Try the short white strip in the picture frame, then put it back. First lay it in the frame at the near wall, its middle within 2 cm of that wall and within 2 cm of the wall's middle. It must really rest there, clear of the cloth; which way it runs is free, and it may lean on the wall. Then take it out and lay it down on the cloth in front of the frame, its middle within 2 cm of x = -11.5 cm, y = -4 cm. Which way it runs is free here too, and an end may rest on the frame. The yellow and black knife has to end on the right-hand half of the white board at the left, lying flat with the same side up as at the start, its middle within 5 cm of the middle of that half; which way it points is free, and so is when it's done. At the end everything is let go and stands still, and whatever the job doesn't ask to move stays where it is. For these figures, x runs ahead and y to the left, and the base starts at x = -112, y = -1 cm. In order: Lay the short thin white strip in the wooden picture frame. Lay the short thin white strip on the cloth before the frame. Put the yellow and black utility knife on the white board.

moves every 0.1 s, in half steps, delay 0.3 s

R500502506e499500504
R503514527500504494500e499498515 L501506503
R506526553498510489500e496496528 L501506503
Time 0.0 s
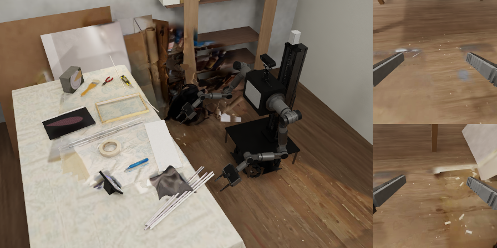C541 R481963791430567474465499594092e599921840 L561972612428565475466499594093e685924651 E500512

R507532579495516483500e496494545 L502504501
R513540605495522479500e496492558
R517540628494526476500e496486571
R524538649492532474500e498480582
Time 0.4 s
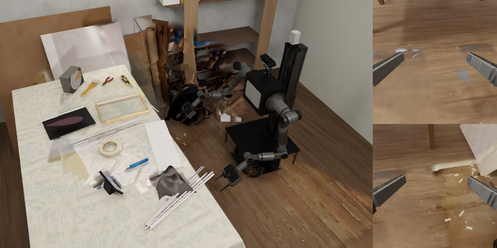C541 R481965797433570476470504595092e599921844 L561972612428565475466499594093e685924651 E500512

R529530666489538472500e499472591
R537518679489542471500e500464600
R543502690489546471500e500452606
R548482694487550472500e503440610
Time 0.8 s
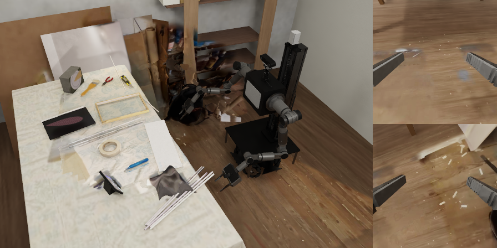C541 R486973824442580484493515599092e598917858 L561972612428565475466499594093e685924651 E500512

R555460695487554472500e504428610
R558436691486556474500e505414608
R559410681487558476500e508402605
R560384667489558479500e509388597
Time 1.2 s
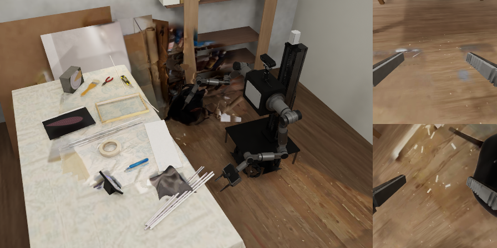C541 R495972862456590492532524592092e598907880 L561972612428565475466499594093e685924651 E500512

R560360650488558481500e512376590
R562340629488558485500e514366578
R560320605490556488500e515356565
R557308578490554488500e512348549
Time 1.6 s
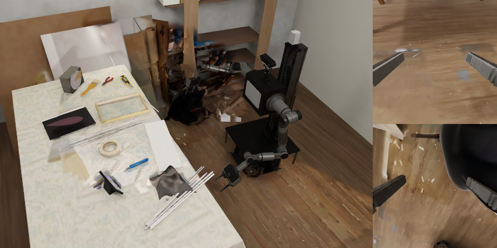C541 R508952898470595497571524566092e600886901 L561972612428565475466499594093e685924651 E500512

R554296550491550490500e511344534
R556290522493546491500e513344517
R555288496495542492500e511344500
R556298469495538490500e510346484
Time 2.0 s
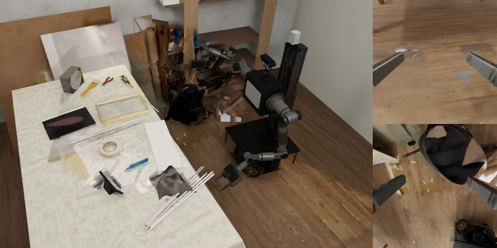C541 R520914917479598498594521528092e603856913 L561972612428565475466499594093e685924651 E500512

R554304450496534492500e511352470
R557314431501528492500e509360457
R560330417503524491500e509370446
R561346407503520491500e508380437
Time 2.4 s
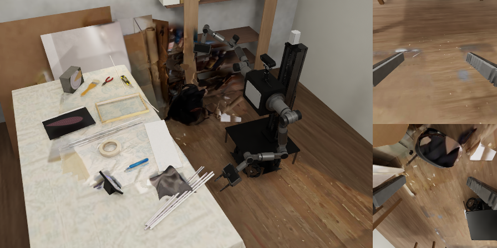C541 R532871914485599497599515496092e606825913 L561972612428565475466499594093e685924651 E500512

R561364401505518491500e506392430
R562382399508516490500e505404427
R561398403510512489500e504416425
R559414409510510489500e503428427
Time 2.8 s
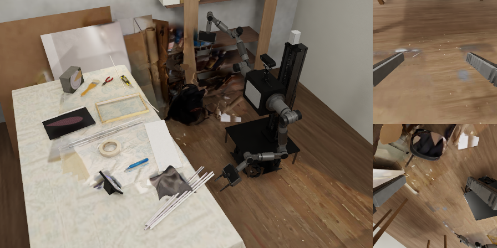C541 R544837895491600500597509478092e607798902 L561972612428565475466499594093e685924651 E500512

R554430415510508491500e504442431
R548444426509506493500e504452437
R543456439511506493500e503462446
R534466453509504493500e501472456
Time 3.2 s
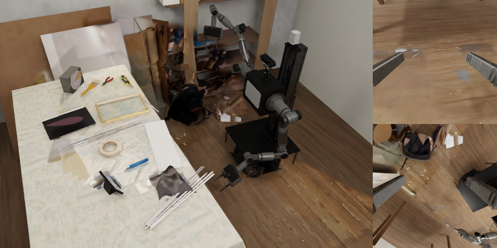C541 R557817875499600506595503469092e608782887 L561972612428565475466499594093e685924651 E500512

R525476466506502496500e502480467
R515486482e502488482
R506494494e501496492
hold
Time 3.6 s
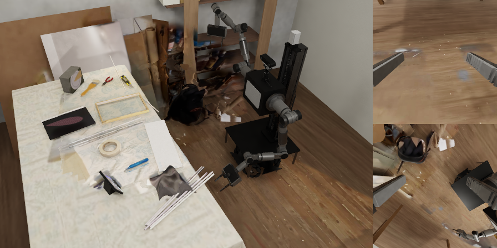C541 R565808863504599511594500466092e609775877 L561972612428565475466499594093e685924651 E500512

hold
hold
hold
hold
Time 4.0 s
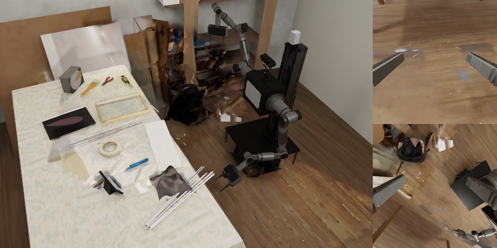C541 R566807861504599512594500466092e608774875 L561972612428565475466499594093e685924651 E500512

hold
B505499506
B510499510
B515498514
B518498515
B519497516
B518497516
B518497516
B518497516
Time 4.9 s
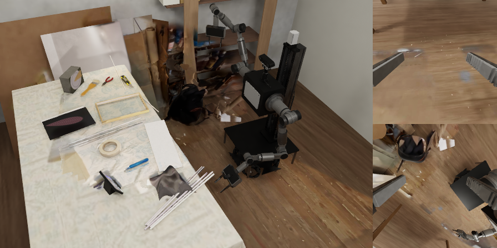C541 R561807858504599512595500468092e603774873 L561972609429565473464499593093e684924651 E500512

B518497516
B519497516
B519496517
B519496516
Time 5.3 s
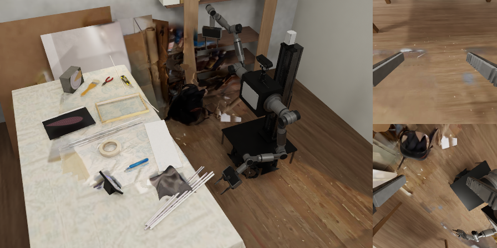C541 R553807853504599512596500471092e595774869 L561972604430565471461499592093e683924650 E500512

B519496516
B518497516
B518497516
B518497516
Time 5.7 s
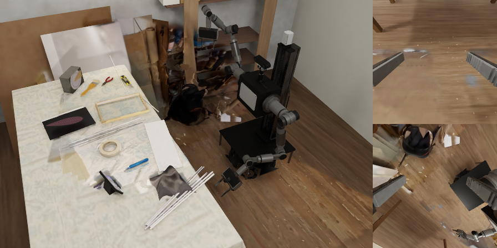C541 R545807848503599513597500474092e586774866 L561972600431565469458499591093e681924649 E500512

B518497516
B519497516
B519497516
B519497516
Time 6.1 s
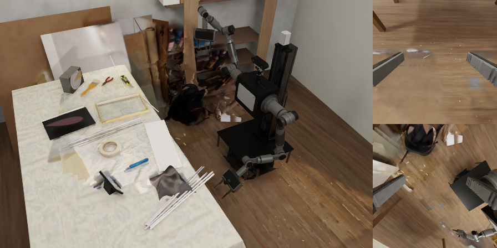C541 R537807843503599513597500477092e578774862 L561972595432565466455499589093e680924649 E500512

B518497516
B518497516
B518497517
B518497516
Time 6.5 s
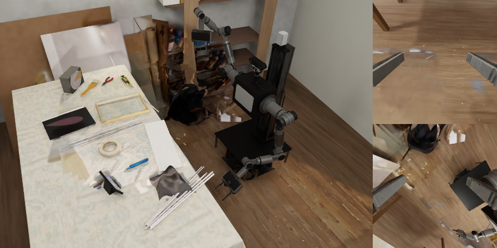C541 R530807837502599513598500480092e570774858 L561972590433565464452499588093e678924648 E500512

B519497516
B519497516
B519497516
B519498516
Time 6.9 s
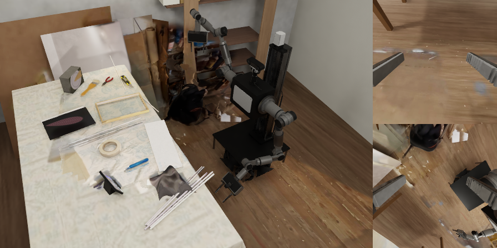C541 R522807832502599513599500483092e562774854 L562972586434565462449499586093e677924647 E500512

B518498516
B518498516
B518498516
B519499516
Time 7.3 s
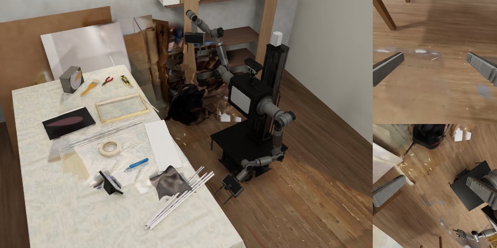C541 R515807826502599513599500487092e554774849 L562972582435565460447499585093e675924646 E500512

B519499517
B519499517
B519499516
B519499516
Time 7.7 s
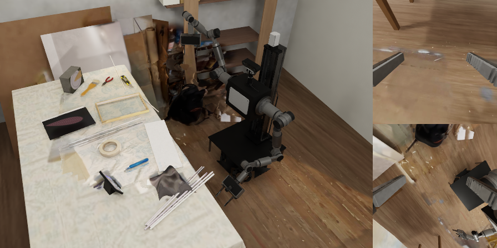C541 R508807820501599513599500490092e546774844 L563972577436565458444499583093e674924646 E500512

B519499516
B519498516
B519498516
B519498516
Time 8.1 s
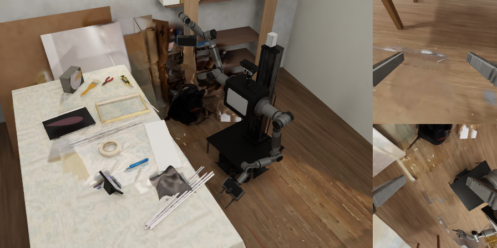C541 R501807814501599513600500493092e539774839 L564972573438565456441499581093e673924644 E500512

B519499516
B519499516
B519499516
B518499516
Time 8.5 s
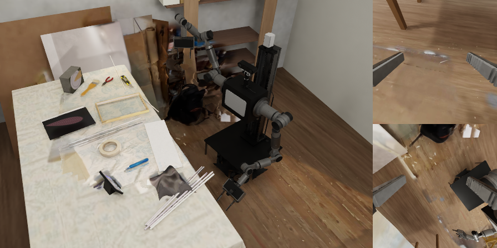C541 R495807807500599513600500496092e531774834 L565972568439565454439499579093e671924643 E500512

B518498516
B518498516
B519498516
B519499516
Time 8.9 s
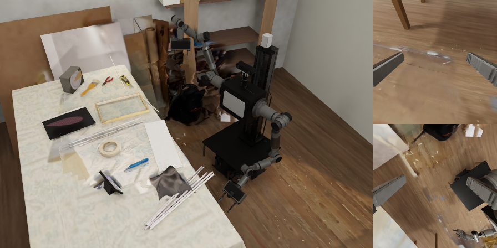C541 R488807800500599513600500499092e524774828 L566972564441565452436499577093e670924642 E500512

B519499516
B519499516
B519499516
B519498516
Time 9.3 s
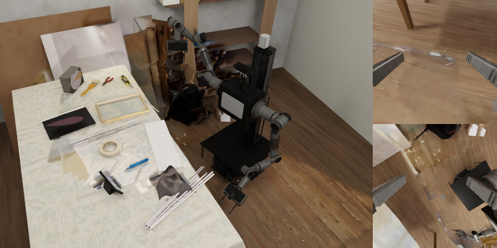C541 R482807794499599513600500502092e517774822 L567972560442565450434499575093e669924641 E500512

B519498516
B519498516
B519499517
B519499516
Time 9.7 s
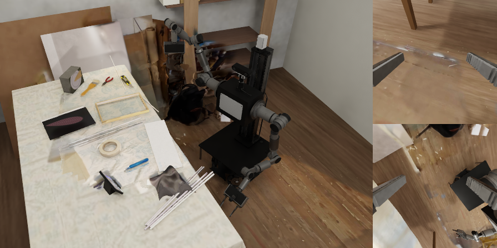C541 R477807786499599513600500506092e510774816 L569972555444565449432499573093e668924640 E500512

B519499516
B519498516
B519498516
B519498516
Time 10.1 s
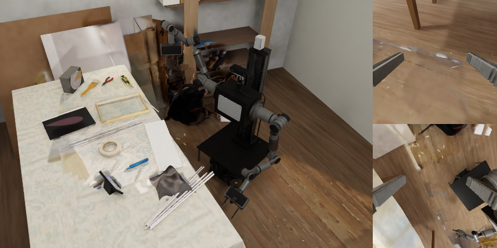C541 R471807779499599513600500509092e504774810 L570972551445565447429499571093e667924639 E500512

B519499516
B519499516
B519499516
B519498516
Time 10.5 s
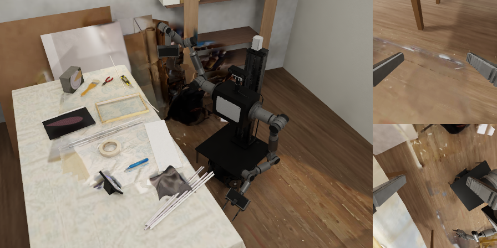C541 R465807771498599513599500512092e497774803 L572972546447565445427499569093e666924637 E500512

B519498517
B519498516
B519498516
B519499516
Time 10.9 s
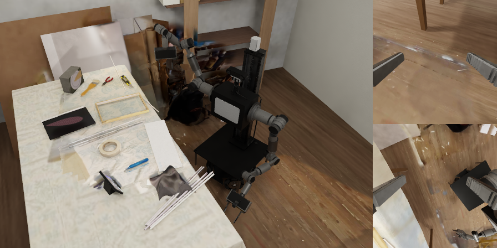C541 R460807764498599513599500515092e491774796 L574972542449565443425499566093e665924636 E500512

B519499516
B519499516
B519498516
B519498516
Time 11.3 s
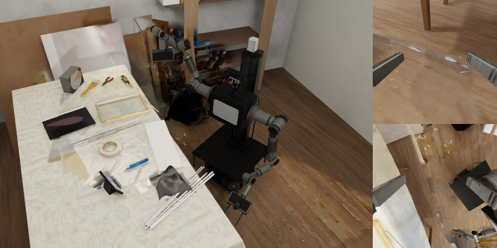C541 R455807756497599513598500518092e485774789 L576972538451565442423499564093e664924635 E500512

B519498516
B519498516
B519498516
B519498516
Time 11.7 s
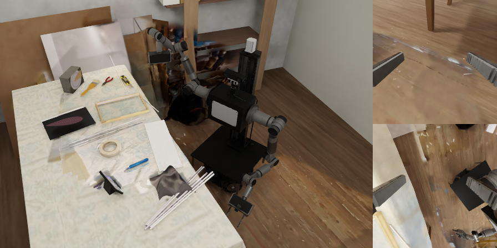C541 R451807748497599513598500521092e479774782 L578972534453565440421499561093e663924633 E500512

B519498516
B519499517
B519499517
B519499516
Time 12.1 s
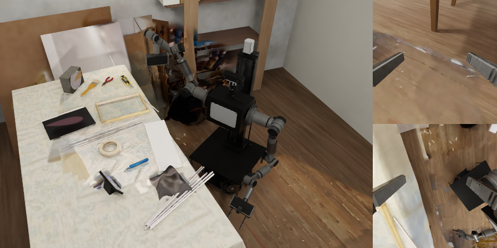C541 R446807739497599513597500524092e474774775 L581972530455565439419499559093e662924632 E500512

B519498516
B519498516
B519498516
B519498516
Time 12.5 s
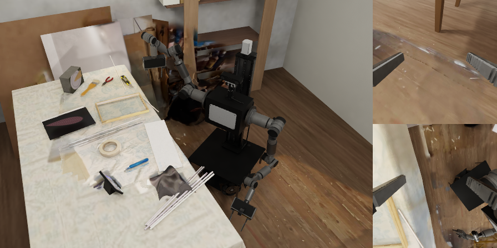C541 R442807731496599512596500527092e469774767 L583972526457565437417499556093e661924630 E500512

B519498516
B519498516
B519498516
B519498516
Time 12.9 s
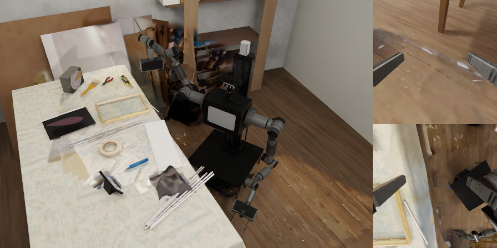C541 R438807723496599512595500530092e464774760 L586972522458565436416499554093e660924629 E500512

B519498516
B519498516
B519498516
B519498516
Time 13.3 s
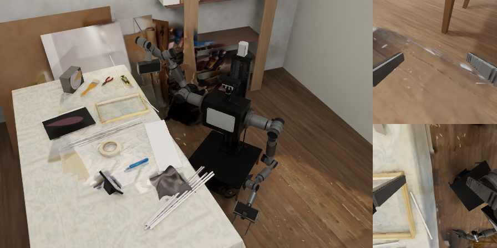C541 R435807714495599512594500533092e459774752 L588972518461565435414499551093e660924627 E500512

B519498516
B519498516
B519498516
B514499512
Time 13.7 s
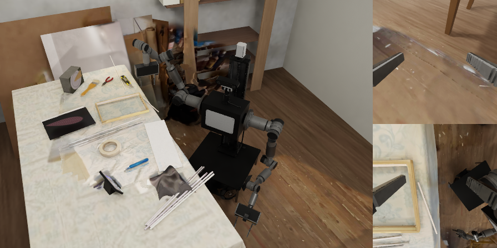C541 R431807705495599512593500536092e454774744 L591972514463565434412499548093e659924626 E500512

B509500507
hold
hold
hold
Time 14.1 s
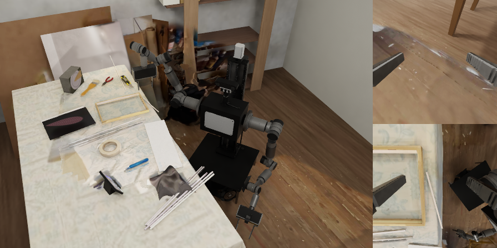C541 R429807697495599512592500539092e451774737 L594972511465565433411499546093e658924624 E500512

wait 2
R502518474497490499500e492504497
R523556418488470495500e474514498
R556580386480456488500e462522499
R562562410482464487500e469520500
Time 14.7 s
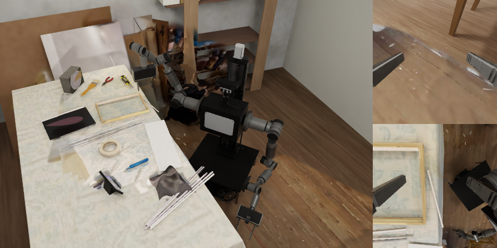C541 R429807695494599511591501540092e449774736 L594972510465565432411499545093e658924624 E500512

R533526463492484493500e486508498
R508506494
hold
hold
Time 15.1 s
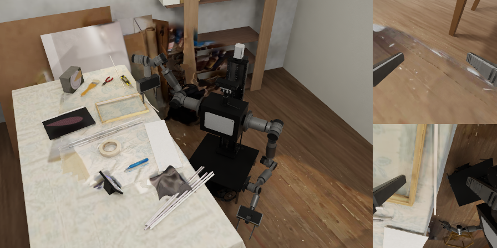C541 R438820677499600500579500561092e444777735 L594972510465565432411499545093e659924624 E500512

hold
R500500500500500500460
R499502498500500500460
R499504498500500500460
R500504500500500500460
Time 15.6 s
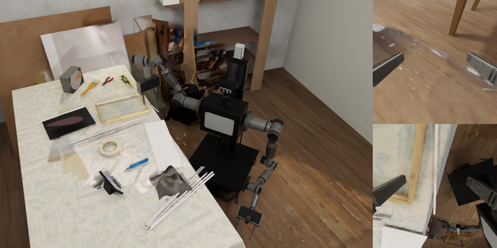C541 R438820677500600500579500561087e444777735 L594972510465565432411499545093e659924624 E500512

R500502500500500500464
R499502498501500502477
R501504497501500502490
hold
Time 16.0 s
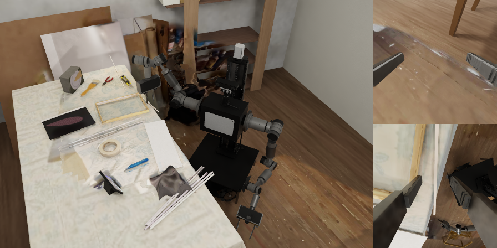C541 R438821677500600500579500561037e444777735 L594972510465565432411499545093e659924624 E500512

R499502498
R499504498
R500514500
R500524500
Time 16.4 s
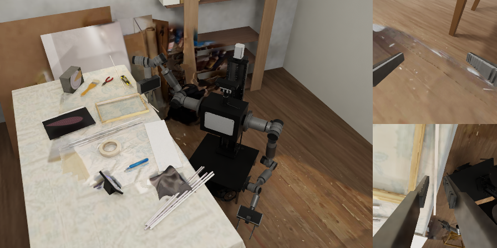C541 R438821676500600500579501561022e444777736 L594972510465565432411499545093e659924624 E500512

R500516500
R500512500
R500516500
R500518500
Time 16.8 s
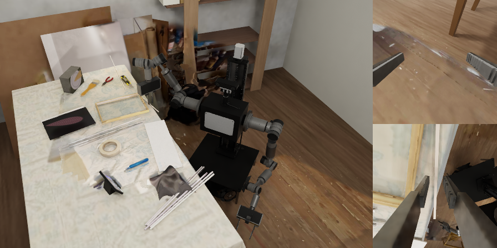C541 R439824676499600500579500562021e443778736 L594972510465565432411499545093e659924624 E500512

R500516500
R500510500500500500479
R499504498500500500479
R500496500500500500488
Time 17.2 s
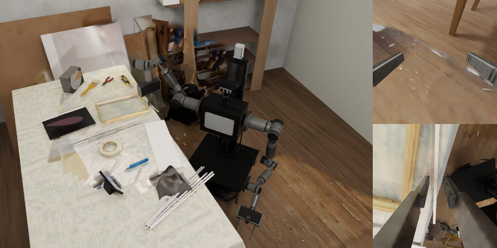C541 R439827676500600500579500562021e442779737 L594972510465565432411499545093e659924624 E500512

hold
hold
hold
R500490500
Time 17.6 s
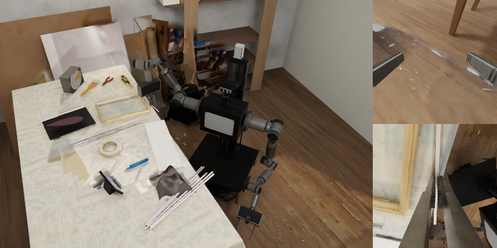C541 R439827676500600499579501561004e442779738 L594972510465565432411499545093e658924624 E500512

R500480500
R500474500
R499472498
R499474498
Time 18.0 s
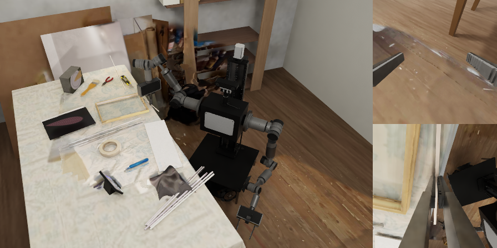C541 R439826677500600499579501561004e442779738 L594972510465565432411499545093e658924624 E500512

R500478500
R500480500
R500490500
hold
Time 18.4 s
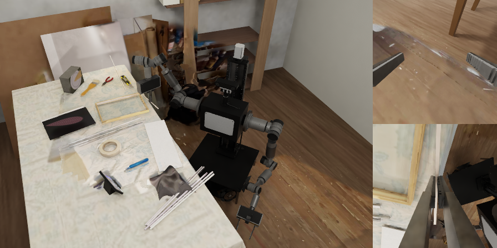C541 R438820676500600499579501561004e444777735 L594972510465565432411499545093e658924624 E500512

hold
hold
R488500504503504501497
R477500507503508501497
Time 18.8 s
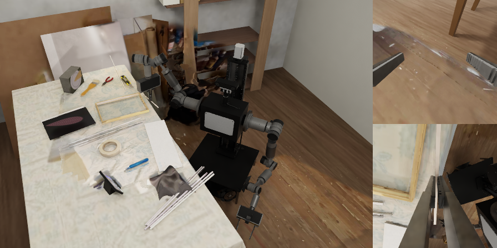C541 R439818676500600499579501561004e444776734 L594972510465565432411499545093e658924624 E500512

R480500506503508501497
R480500506503508501497
R474502506503510501497
R472502507504510503497
R472500507504510503497
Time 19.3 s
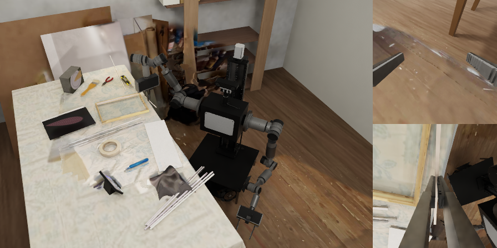C541 R435818677499600501582500558004e444776734 L594972510465565432411499545093e658924624 E500512

R475500508503510501497
R475502508503510501497
R472502507504510503497
R472502507504512503497
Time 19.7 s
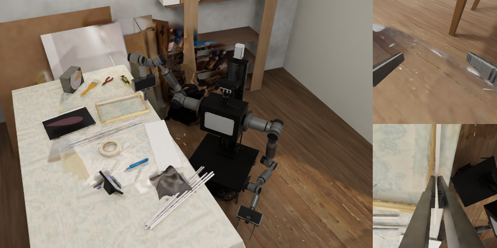C541 R429818679498600503586500551004e443776733 L594972510465565432411499545093e658924624 E500512

R474502506504510503497
R484500504503506501497
R492508502
R493516504502502499497
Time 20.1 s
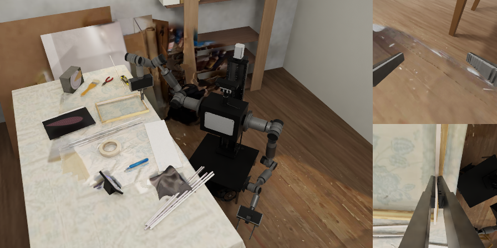C541 R424819681497600506590500545004e443777732 L594972510465565432411499545093e658924624 E500512

R493518504502504499497
R496510502
R499510498
R502512495
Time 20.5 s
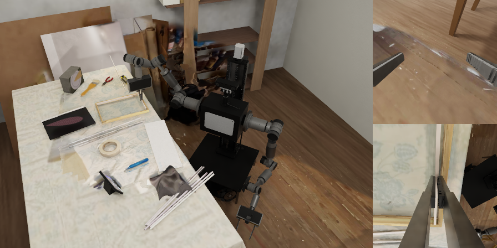C541 R422820681497600507591499542004e442777731 L594972510465565432411499545093e658924624 E500512

R502510495
R503506492
R504504491
R503502492
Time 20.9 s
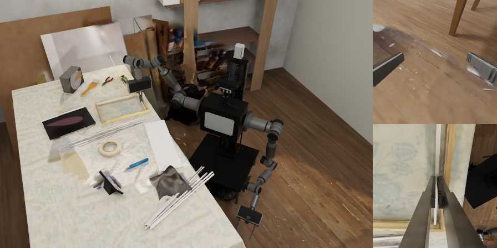C541 R421823681497600508591499541004e441778732 L594972510465565432411499545093e658924624 E500512

R503504496496500500497
R502508499492500497497
R500508500492500497497
R500508500494500496497
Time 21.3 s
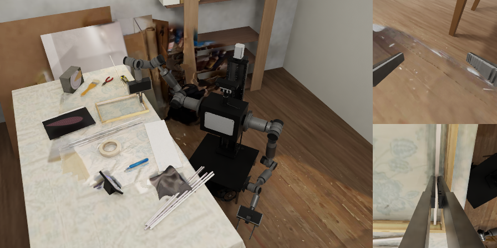C541 R422824679497600508591499541004e441778732 L594972510465565432411499545093e659924624 E500512

R500508500494500496497
R500506500494500496497
R500502500496500497514
R500500500498500501507
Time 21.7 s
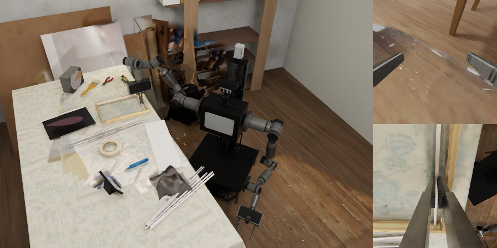C541 R422826679499600503591500541004e439780735 L594972510465565432411499545093e659924624 E500512

hold
hold
hold
hold
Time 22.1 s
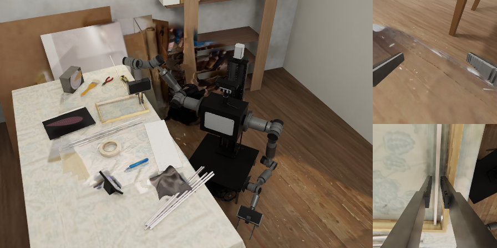C541 R422826679500600500591500541012e439781736 L594972510465565432411499545093e659924624 E500512

hold
R499494498
R499488498
R500488500
R500488500
R500494500
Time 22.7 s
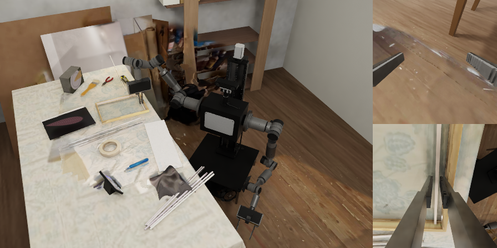C541 R422825679500600500591500541011e439781736 L594972510465565432411499545093e659924624 E500512

hold
hold
hold
R500506500
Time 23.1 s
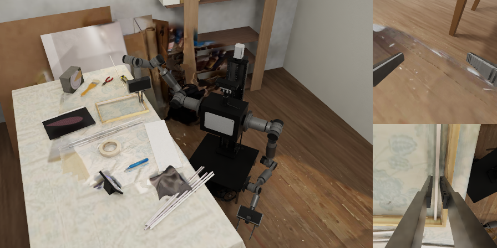C541 R422823679500600500591500541011e439780736 L594972510465565432411499545093e659924624 E500512

R500514500
R500516500
R500514500
R500508500500500500489
R500502500500500500489
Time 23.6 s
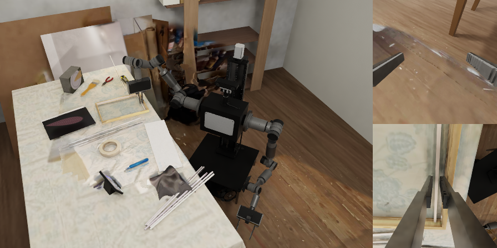C541 R422825679500600500591500541011e439780736 L594972510465565432411499545093e659924624 E500512

hold
hold
hold
R500488500
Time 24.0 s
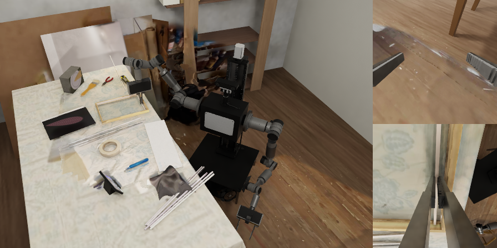C541 R422826679500600500591500541004e439781737 L594972510465565432411499545093e659924624 E500512

R500476500
R500474500
R500474500
R500474500
R500482500
R500492500
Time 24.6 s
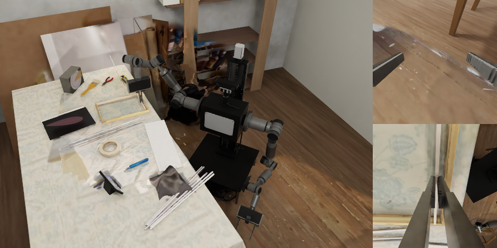C541 R422822679500600499591500541004e440780735 L594972510465565432411499545093e659924624 E500512

hold
hold
hold
R512502496
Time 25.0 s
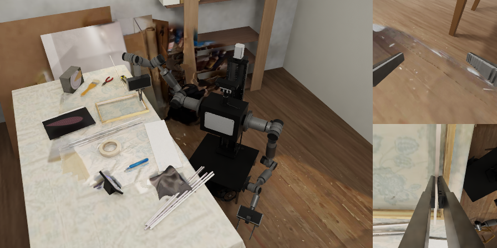C541 R422819679500600499591500541004e441778733 L594972510465565432411499545093e659924624 E500512

R523502493
R525500492
R524500490
R526500489
R527500491
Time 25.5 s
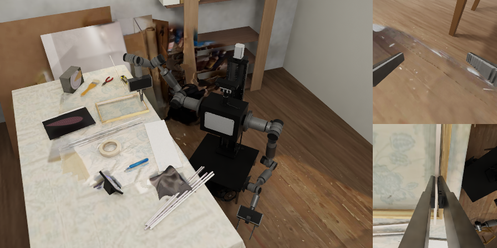C541 R424820678500600500591500541004e441778733 L594972510465565432411499545093e659924624 E500512

R527500491
R527502491
R517500494
R513508495
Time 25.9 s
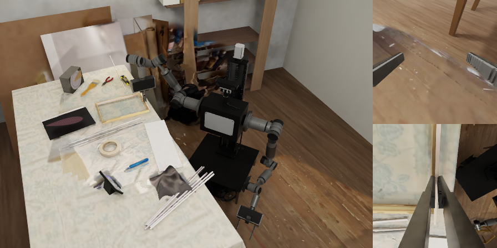C541 R430820676500600500591500541004e443777733 L594972510465565432411499545093e659924624 E500512

R517516494
R517516494
R509520495
R502524499
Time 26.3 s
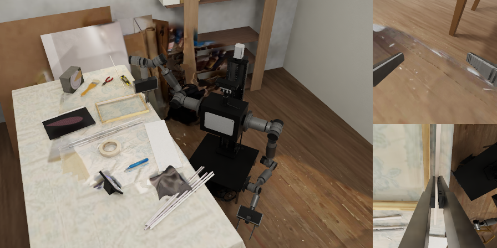C541 R434821675500600500591500541004e444776733 L594972510465565432411499545093e659924624 E500512

R500518500
R500514500
R500516500
R500510500499500498514
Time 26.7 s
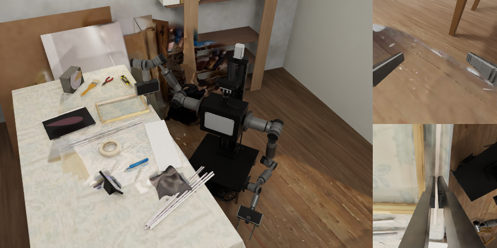C541 R436825674500600500591500541004e443777734 L594972510465565432411499545093e659924624 E500512

R500502500499500498513
R500500500500500500508
hold
hold
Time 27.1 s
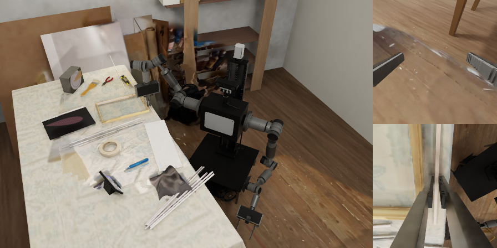C541 R436828674500600500591500541013e442778735 L594972510465565432411499545093e659924624 E500512

hold
R500490500
R500478500
R500472500
R500472500
R500472500
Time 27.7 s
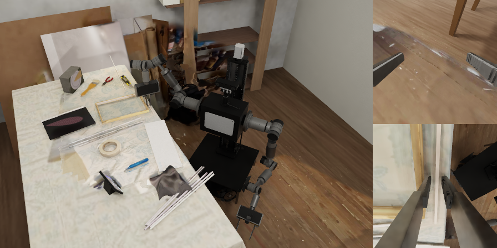C541 R435826674500600500591500541017e442778735 L594972510465565432411499545093e659924624 E500512

R500478500500500500532
R502482499500500500532
R502486499500500500522
R500488500500500500509
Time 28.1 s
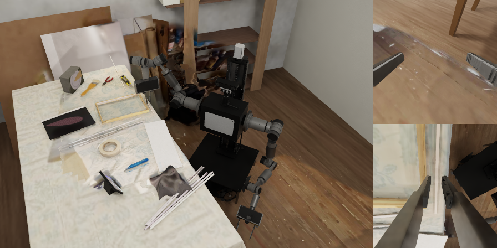C541 R435820674500600499591500541021e444776733 L594972510465565432411499545093e659924624 E500512

R500494500
hold
hold
hold
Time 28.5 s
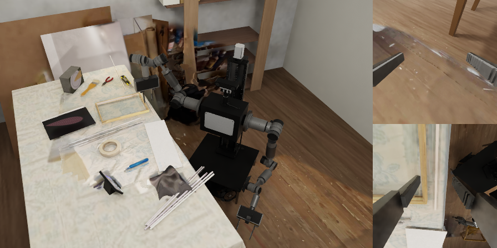C541 R435817674500600499591500541048e445775732 L594972510465565432411499545093e659924624 E500512

R496500502e500500500
R483500506501498502500e501500502
R466500513501498506500e504500507
R453502522502498508500e505500513
R439502531503496510500e505502518
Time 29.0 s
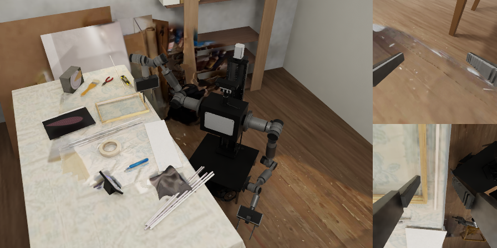C541 R435817674501600499591500542048e445775732 L594972510465565432411499545093e659924624 E500512

R429500541502496513500e506502521
R422500553504498512500e506502526
R415500568506496512500e509502527
R412498578509496513500e510504529
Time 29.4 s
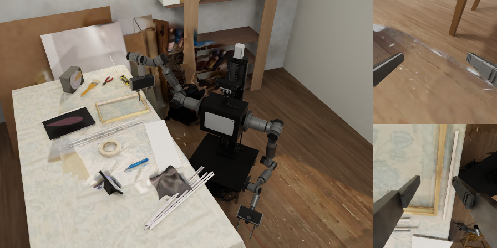C541 R424818679494600501589504545048e446775734 L594972510465565432411499545093e659924624 E500512

R416496590511496512500e510504529
R419496602513496512500e511504530
R426496611514498511500e511506530
R436494618518498509500e510506529
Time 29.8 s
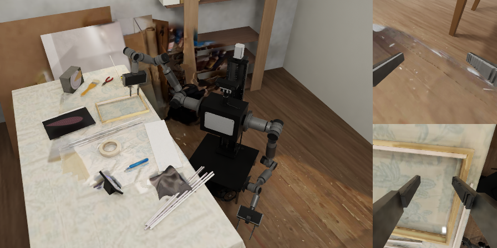C541 R406818694485599506587510549048e448776740 L595972510465565432411499545093e659924624 E500512

R446494619519496506500e511506526
R455494619517498503500e511506526
R466494614516498501500e509506522
R477496604516498501500e508506521
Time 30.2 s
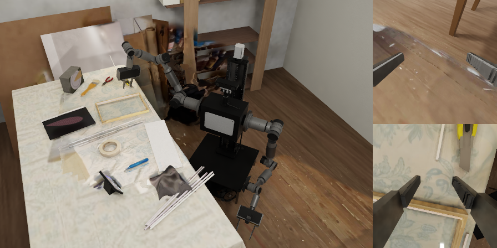C541 R391817718477596517584510553048e450777746 L595972510465565432411499545093e659924624 E500512

R484496591515500499500e509504518
R492496576513500498500e506504512
R497496555508500498500e505504511
R498498532e503502505
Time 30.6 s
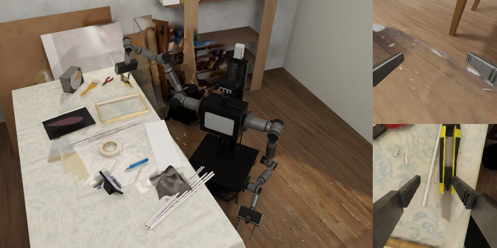C541 R384816741476593529583504556048e452778750 L595972510465565432411499545093e659924624 E500512

R499500512e501500502
hold
hold
hold
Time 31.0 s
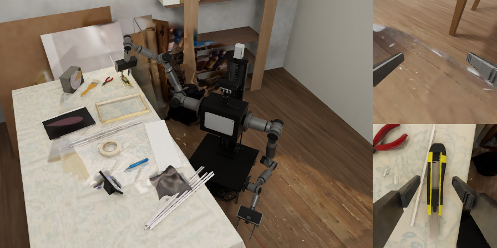C541 R383815751477592533583500556048e453778752 L594972510465565432411499545093e659924624 E500512

hold
R498512501502502499500
R498524501
R500518500
R500518500
R500524500
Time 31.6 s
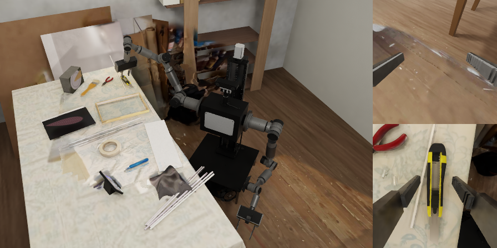C541 R383816751478591534583500555048e453779753 L594972510465565432411499545093e659924624 E500512

R500524500
R500524500
R500522500
R500520500
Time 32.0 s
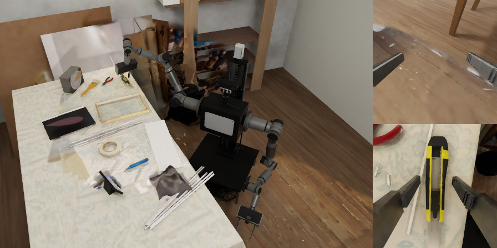C541 R383821751478591534583500555048e453780756 L594972510465565432411499545093e659924624 E500512

R500512500500502500460
R500504500500502500460
R500500500500500500462
R500500500500500500467
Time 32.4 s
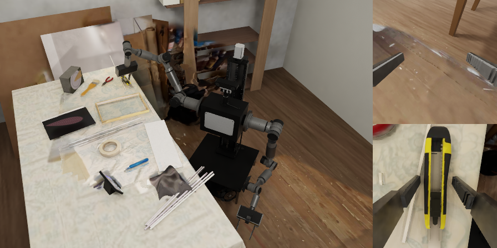C541 R383825751478591534583500555043e453782758 L594972510465565432411499545093e659924624 E500512

R500500500500500500467
R500500500500500500467
R500488500
R500476500
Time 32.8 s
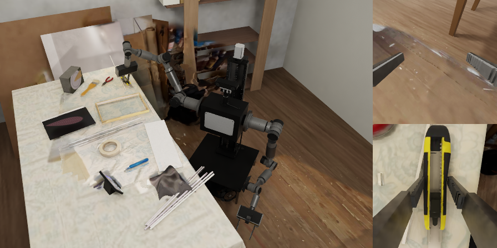C541 R383825751478591534584500555034e453782758 L594972510465565432411499545093e659924624 E500512

R502480499
R501480497
R501476497
R501472497
R501474497
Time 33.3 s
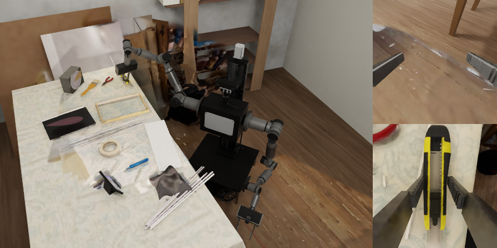C541 R383822751478592534584500554034e453781756 L594972510465565432411499545093e659924624 E500512

R501476497
R502474499
R502484499
hold
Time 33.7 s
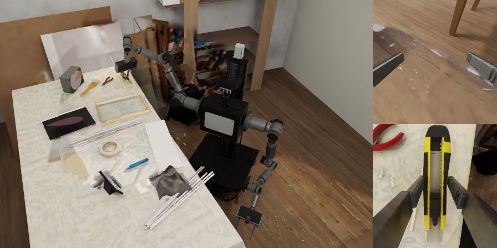C541 R383817751478591534584500554034e453779753 L594972510465565432411499545093e659924624 E500512

hold
hold
R497498490500496500490e501498497
R490490463501482502490e500494487
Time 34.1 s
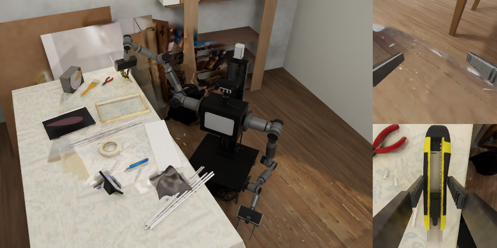C541 R383814751478591534584500554034e453778751 L594972510465565432411499545093e659924624 E500512

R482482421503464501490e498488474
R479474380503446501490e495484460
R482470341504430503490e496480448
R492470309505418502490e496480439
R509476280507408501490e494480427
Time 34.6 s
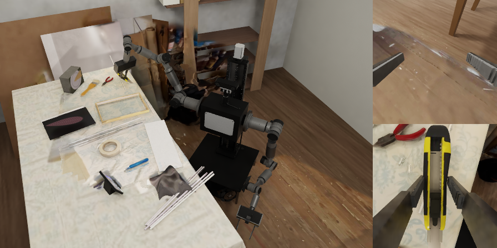C541 R381811739471591530572500569034e452776747 L594972510465565432411499545093e658924624 E500512

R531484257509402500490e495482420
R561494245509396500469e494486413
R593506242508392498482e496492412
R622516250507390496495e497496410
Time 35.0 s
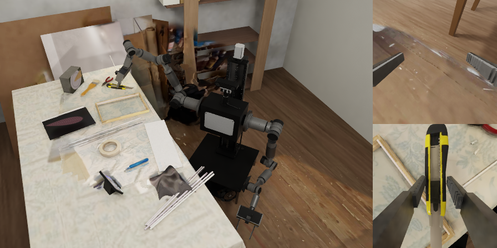C541 R381805697457590510516496599025e451772733 L594972510465565432411499545093e658924624 E500512

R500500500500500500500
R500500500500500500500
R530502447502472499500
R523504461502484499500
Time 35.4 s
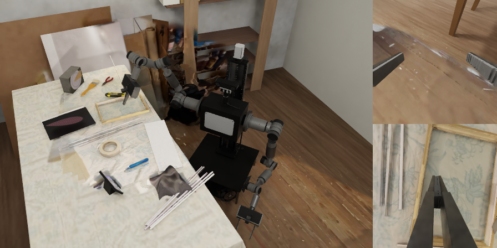C541 R397806651459590486452492587000e450770717 L595972510465565432411499545093e659924624 E500512

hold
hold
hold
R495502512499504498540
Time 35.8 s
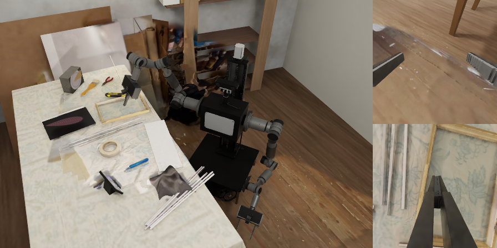C541 R399806647460590484446491584000e450770716 L595972511465565433411499545093e659924624 E500512

R491504522497508499540
R490504521498506501540
R490502521500506500527
R488502524500508500514
R488504526500508500500
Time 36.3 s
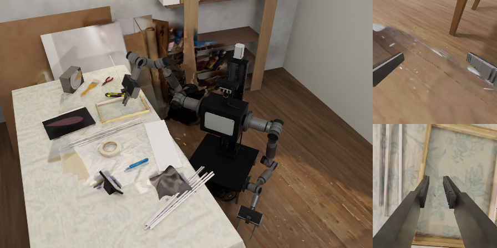C541 R398807650460590485449492586028e450770718 L595972511465565433411499545093e659924624 E500512

R488504526499508498500
R488504524497508499500
R491502518
R491502518500504500500
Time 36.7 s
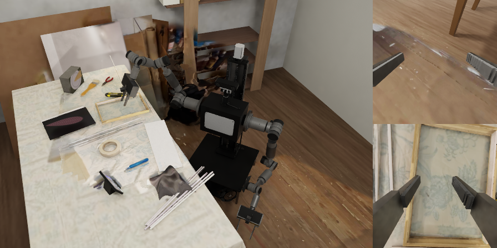C541 R396807655459590487454492588048e450771721 L595972511465565433411499545093e659924624 E500512

R488504522500508500500
R488504524499508498500
R488504526497508499500
R488504526498508501500
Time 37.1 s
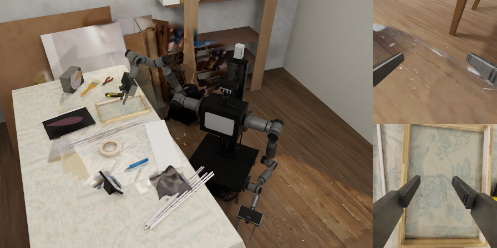C541 R394808659459590488458493590048e449771724 L595972511465565433411499545093e659924624 E500512

R488504526500508500500
R488504526499508498500
R492502515
R492502515500504500500
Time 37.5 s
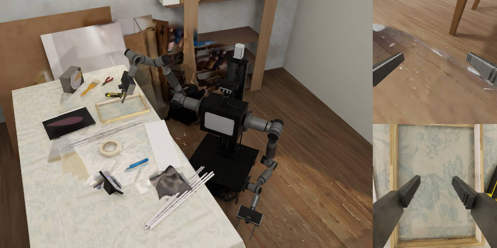C541 R391809665459590489463494593048e448772727 L595972511465565433411499545093e659924624 E500512

R489504523500506500500
R488504526498508501500
R488502526498508501500
R488502526499508498500
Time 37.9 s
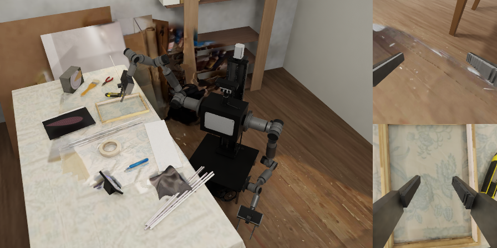C541 R389809669459591491467495594048e448773729 L595972511465565433411499545093e659924624 E500512

R488504526499508498500
R488504524498508501500
R490502516498506501500
R491502518499506498500
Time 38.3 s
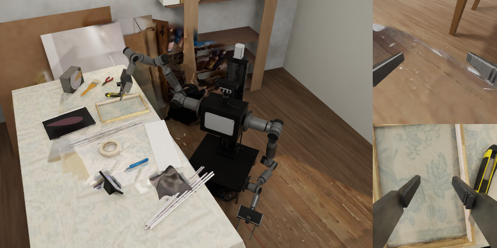C541 R387810674459591492473496596048e447774732 L595972511465565433411499545093e659924624 E500512

R489504523499508498500
R488504526500508500500
R488504526500508500500
R488504524498508501500
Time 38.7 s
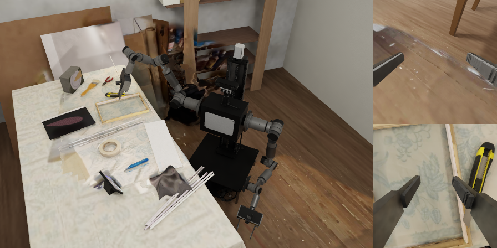C541 R384811679458591494478497597048e447775734 L595972511465565433411499545093e659924624 E500512

R488504524497508499500
R488504526499508498500
R493502517
R493502517500504500500
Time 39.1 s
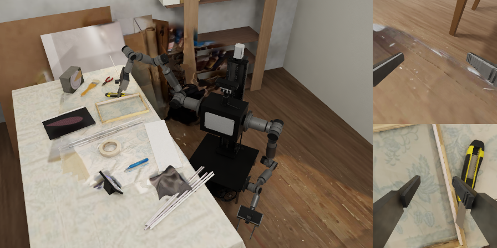C541 R382812684458591496484497599048e447776737 L595972511465565433411499545093e659924624 E500512

R489504523498506501500
R488504526498508501500
R488504524499508498500
R488504524499508498500
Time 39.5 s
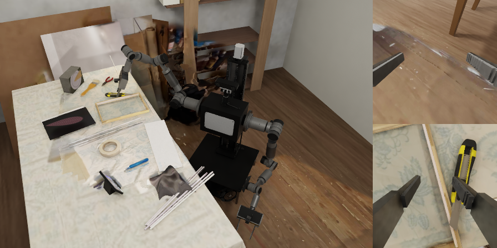C541 R380812688458591497488498599048e446776739 L595972511465565433411499545093e659924624 E500512

R489504523500508500500
R490504521500506500500
R492502515498504501500
R494502514498504501500
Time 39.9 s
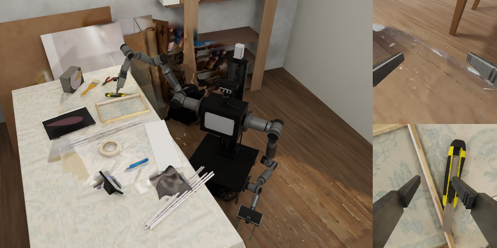C541 R377813694459591499494499600048e446777741 L595972511465565433411499545093e659924624 E500512

R492502515499506498500
R494502514
R494502514500504500500
R495502512
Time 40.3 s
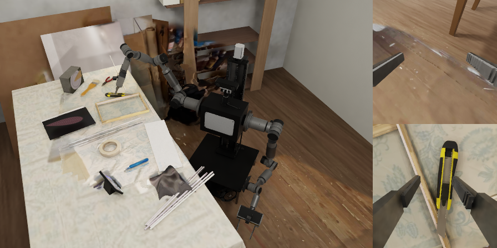C541 R376813697458591499498500600048e446778742 L595972511465565433411499545093e659924624 E500512

R494502510500504500500
R496500509
R496500509500504500500
R496502509
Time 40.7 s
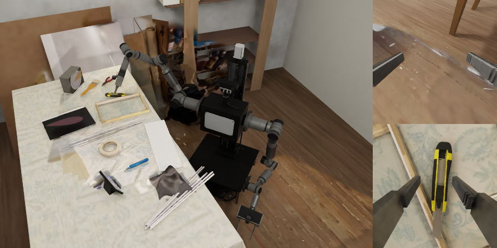C541 R374814700459591501500499600048e445779743 L595972511465565433411499545093e659924624 E500512

R497502508
R496502506499502498500
R497500504
R498500505
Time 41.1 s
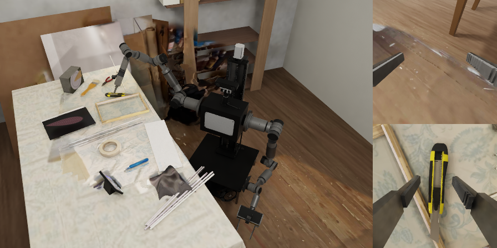C541 R373814702459591502503499600048e445779743 L595972511465565433411499545093e659924624 E500512

R496502506500502500500
R496502506
R496500506498502501500
R497500508
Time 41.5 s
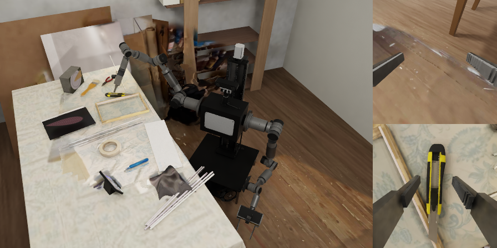C541 R373814703459591501504500600048e445779744 L595972511465565433411499545093e659924624 E500512

R497500508500502500500
R496502506
R497502504
hold
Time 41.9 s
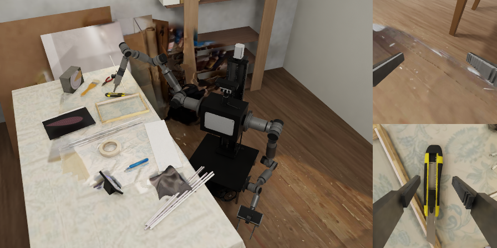C541 R372814704459591502505501600048e445780744 L595972511465565433411499545093e659924624 E500512

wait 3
R502510495499502498500
R504520489500502496500
R502518490
R501520493501500497500
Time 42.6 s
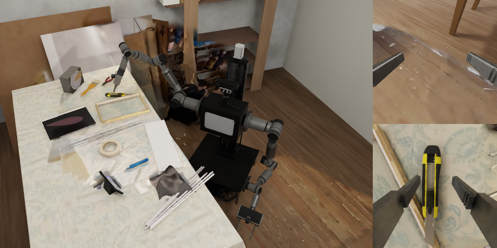C541 R372815705460591502506501600048e444780744 L595972511465565433411499545093e659924624 E500512

R503526492498502496500
R502518495
R501516497
R500522500
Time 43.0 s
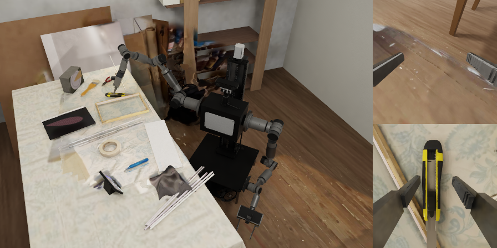C541 R372819704461592503508500600048e443781745 L595972510465565433411499545093e659924624 E500512

R500524500
R500522500
R500512500500500500460
R500502500500500500460
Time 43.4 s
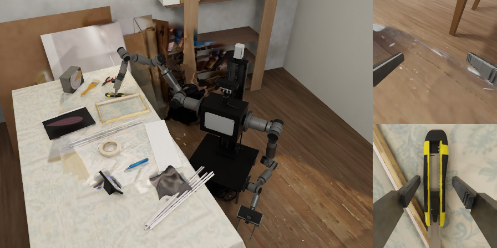C541 R372824703463593502508501600048e442782746 L595972510465565433411499545093e659924624 E500512

R500500500500500500462
R500500500500500500467
R500500500500500500467
R500500500500500500467
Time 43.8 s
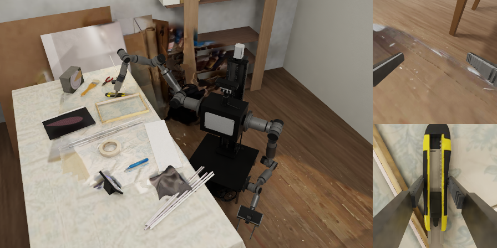C541 R373826703463593502507501600034e442783748 L595972510465565433411499545093e659924624 E500512

R500488500
R500476500
R500480500
R500480500
R500474500
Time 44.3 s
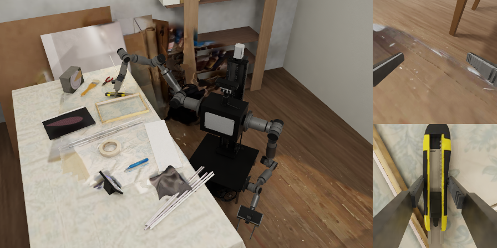C541 R372824703463593502508501600034e442783747 L595972510465565433411499545093e659924624 E500512

R499470498
R499472498
R500474500
R502476499
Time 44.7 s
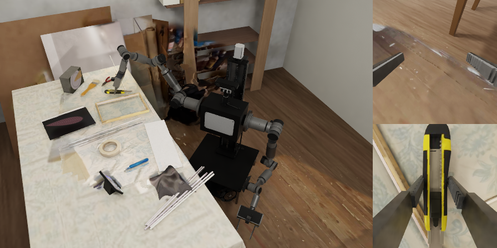C541 R372819704463593503508501600034e443781744 L595972510465565433411499545093e659924624 E500512

R502486499
R500496500
hold
hold
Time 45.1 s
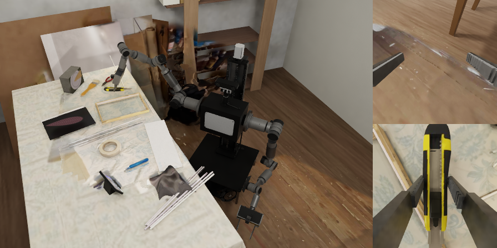C541 R372814704463593503508501600034e443779741 L595972510465565433411499545093e659924624 E500512

R505492470501488502490e502496490
R523476394501460506490e506482463
R558462300503424510490e513470428
R609462225505396511490e519466396
R670480182506378508490e522468372
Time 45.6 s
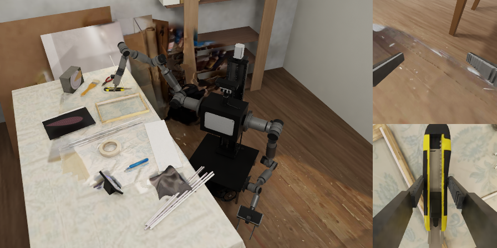C541 R373812698461592500500500600034e444778738 L594972510465565433411499546093e659924624 E500512

R616498310504426503490e515484420
R647516322503424501490e517492419
R732530272504390498490e526496386
R667526352503428496490e517500419
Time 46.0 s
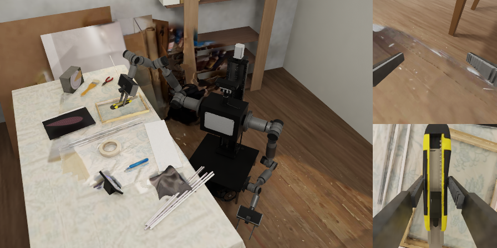C541 R398806644465590474434496575034e448772718 L595972510465565433411499545093e659924624 E500512

R653530395501442493490e516506434
R687534391500430491490e520508425
R651530421500446491490e517508440
R555512472501480497490e506504477
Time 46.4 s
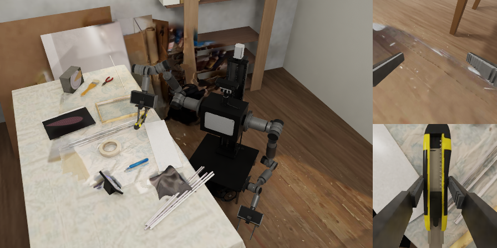C541 R434811610486591461403496526033e451771701 L596973511465565433411499545093e659924624 E500512

R509502495
hold
hold
hold
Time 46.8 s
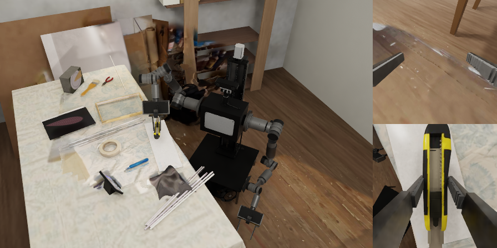C541 R457816597502591459400501497033e454772691 L596973511466565433411499545093e659924624 E500512

R500512500
R500524500
R499528498499502498490
R499528498
R498518501e478510505
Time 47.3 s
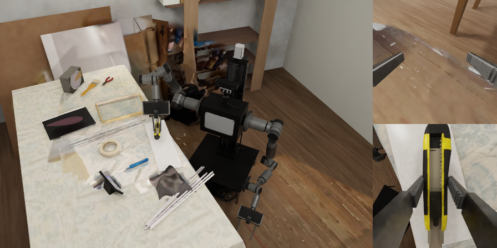C541 R457817597502591460400500496033e453773692 L596973511466565433411499545093e659924624 E500512

R498514501e479510502
R499516498
R498516501
R500514500
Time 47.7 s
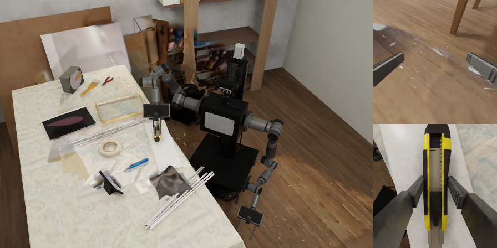C541 R457822597502591459400501497033e450774694 L596973511466565433411499545093e659924624 E500512

R500508500500500500517
R500502500500500500517
R500500500500500500514
hold
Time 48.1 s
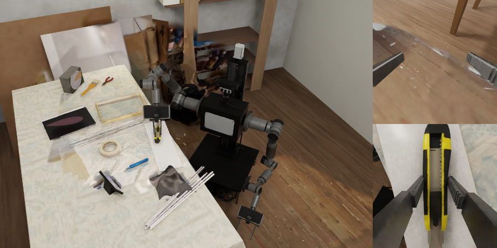C541 R457825597502591459400501497035e448774694 L596973511466565433411499545093e659924624 E500512

hold
hold
hold
R500490504
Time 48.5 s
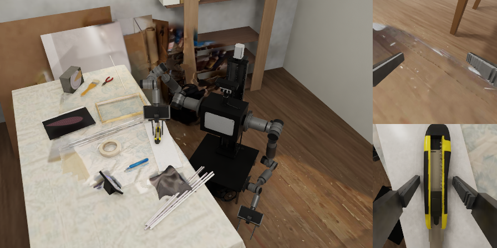C541 R457825597502591459400501497050e448774695 L596973511466565433411499545093e659924624 E500512

R499478507
R500474509
R500474509
R500472509
R500472509
R500474509
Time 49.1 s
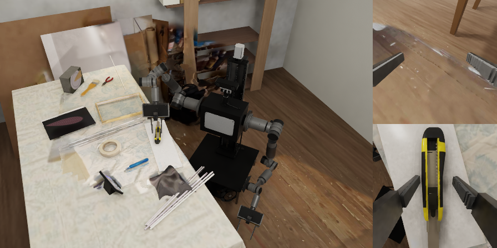C541 R456821598502591459400501498050e449774695 L596973511466565433411499545093e659924624 E500512

R500474509
R500484504
R501484506
R502478508
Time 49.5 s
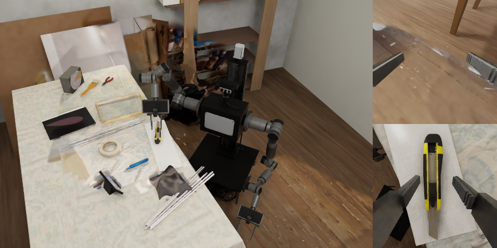C541 R455816600501591459400501498050e451773695 L596973511466565433411499545093e659924624 E500512

R501482506
R501492502
hold
hold
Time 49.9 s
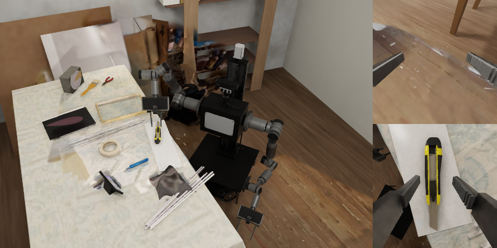C541 R455812602501591459400501498050e452772694 L596973511466565433411499545093e659924624 E500512

hold
hold
hold
hold
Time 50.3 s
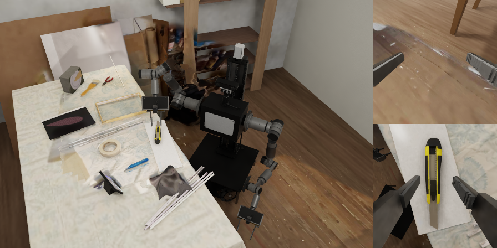C541 R456811602501591459400501498050e452772694 L596973511466565433411499545093e659924624 E500512

hold
hold
hold
hold
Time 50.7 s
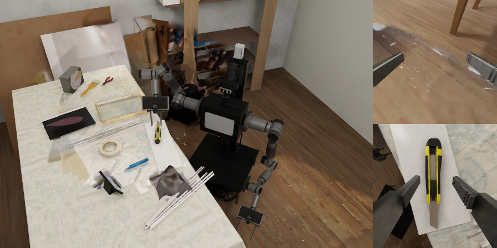C541 R456811602501591459400501498050e452772694 L596973511466565433411499545093e659924624 E500512

hold
hold
hold
hold
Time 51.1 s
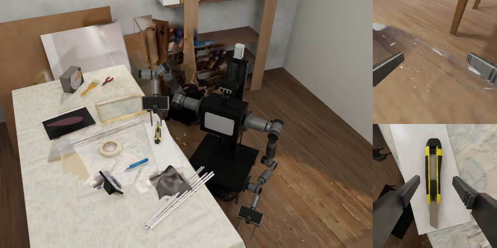C541 R456811602501591459400501498050e452772694 L596973511466565433411499545093e659924624 E500512

done
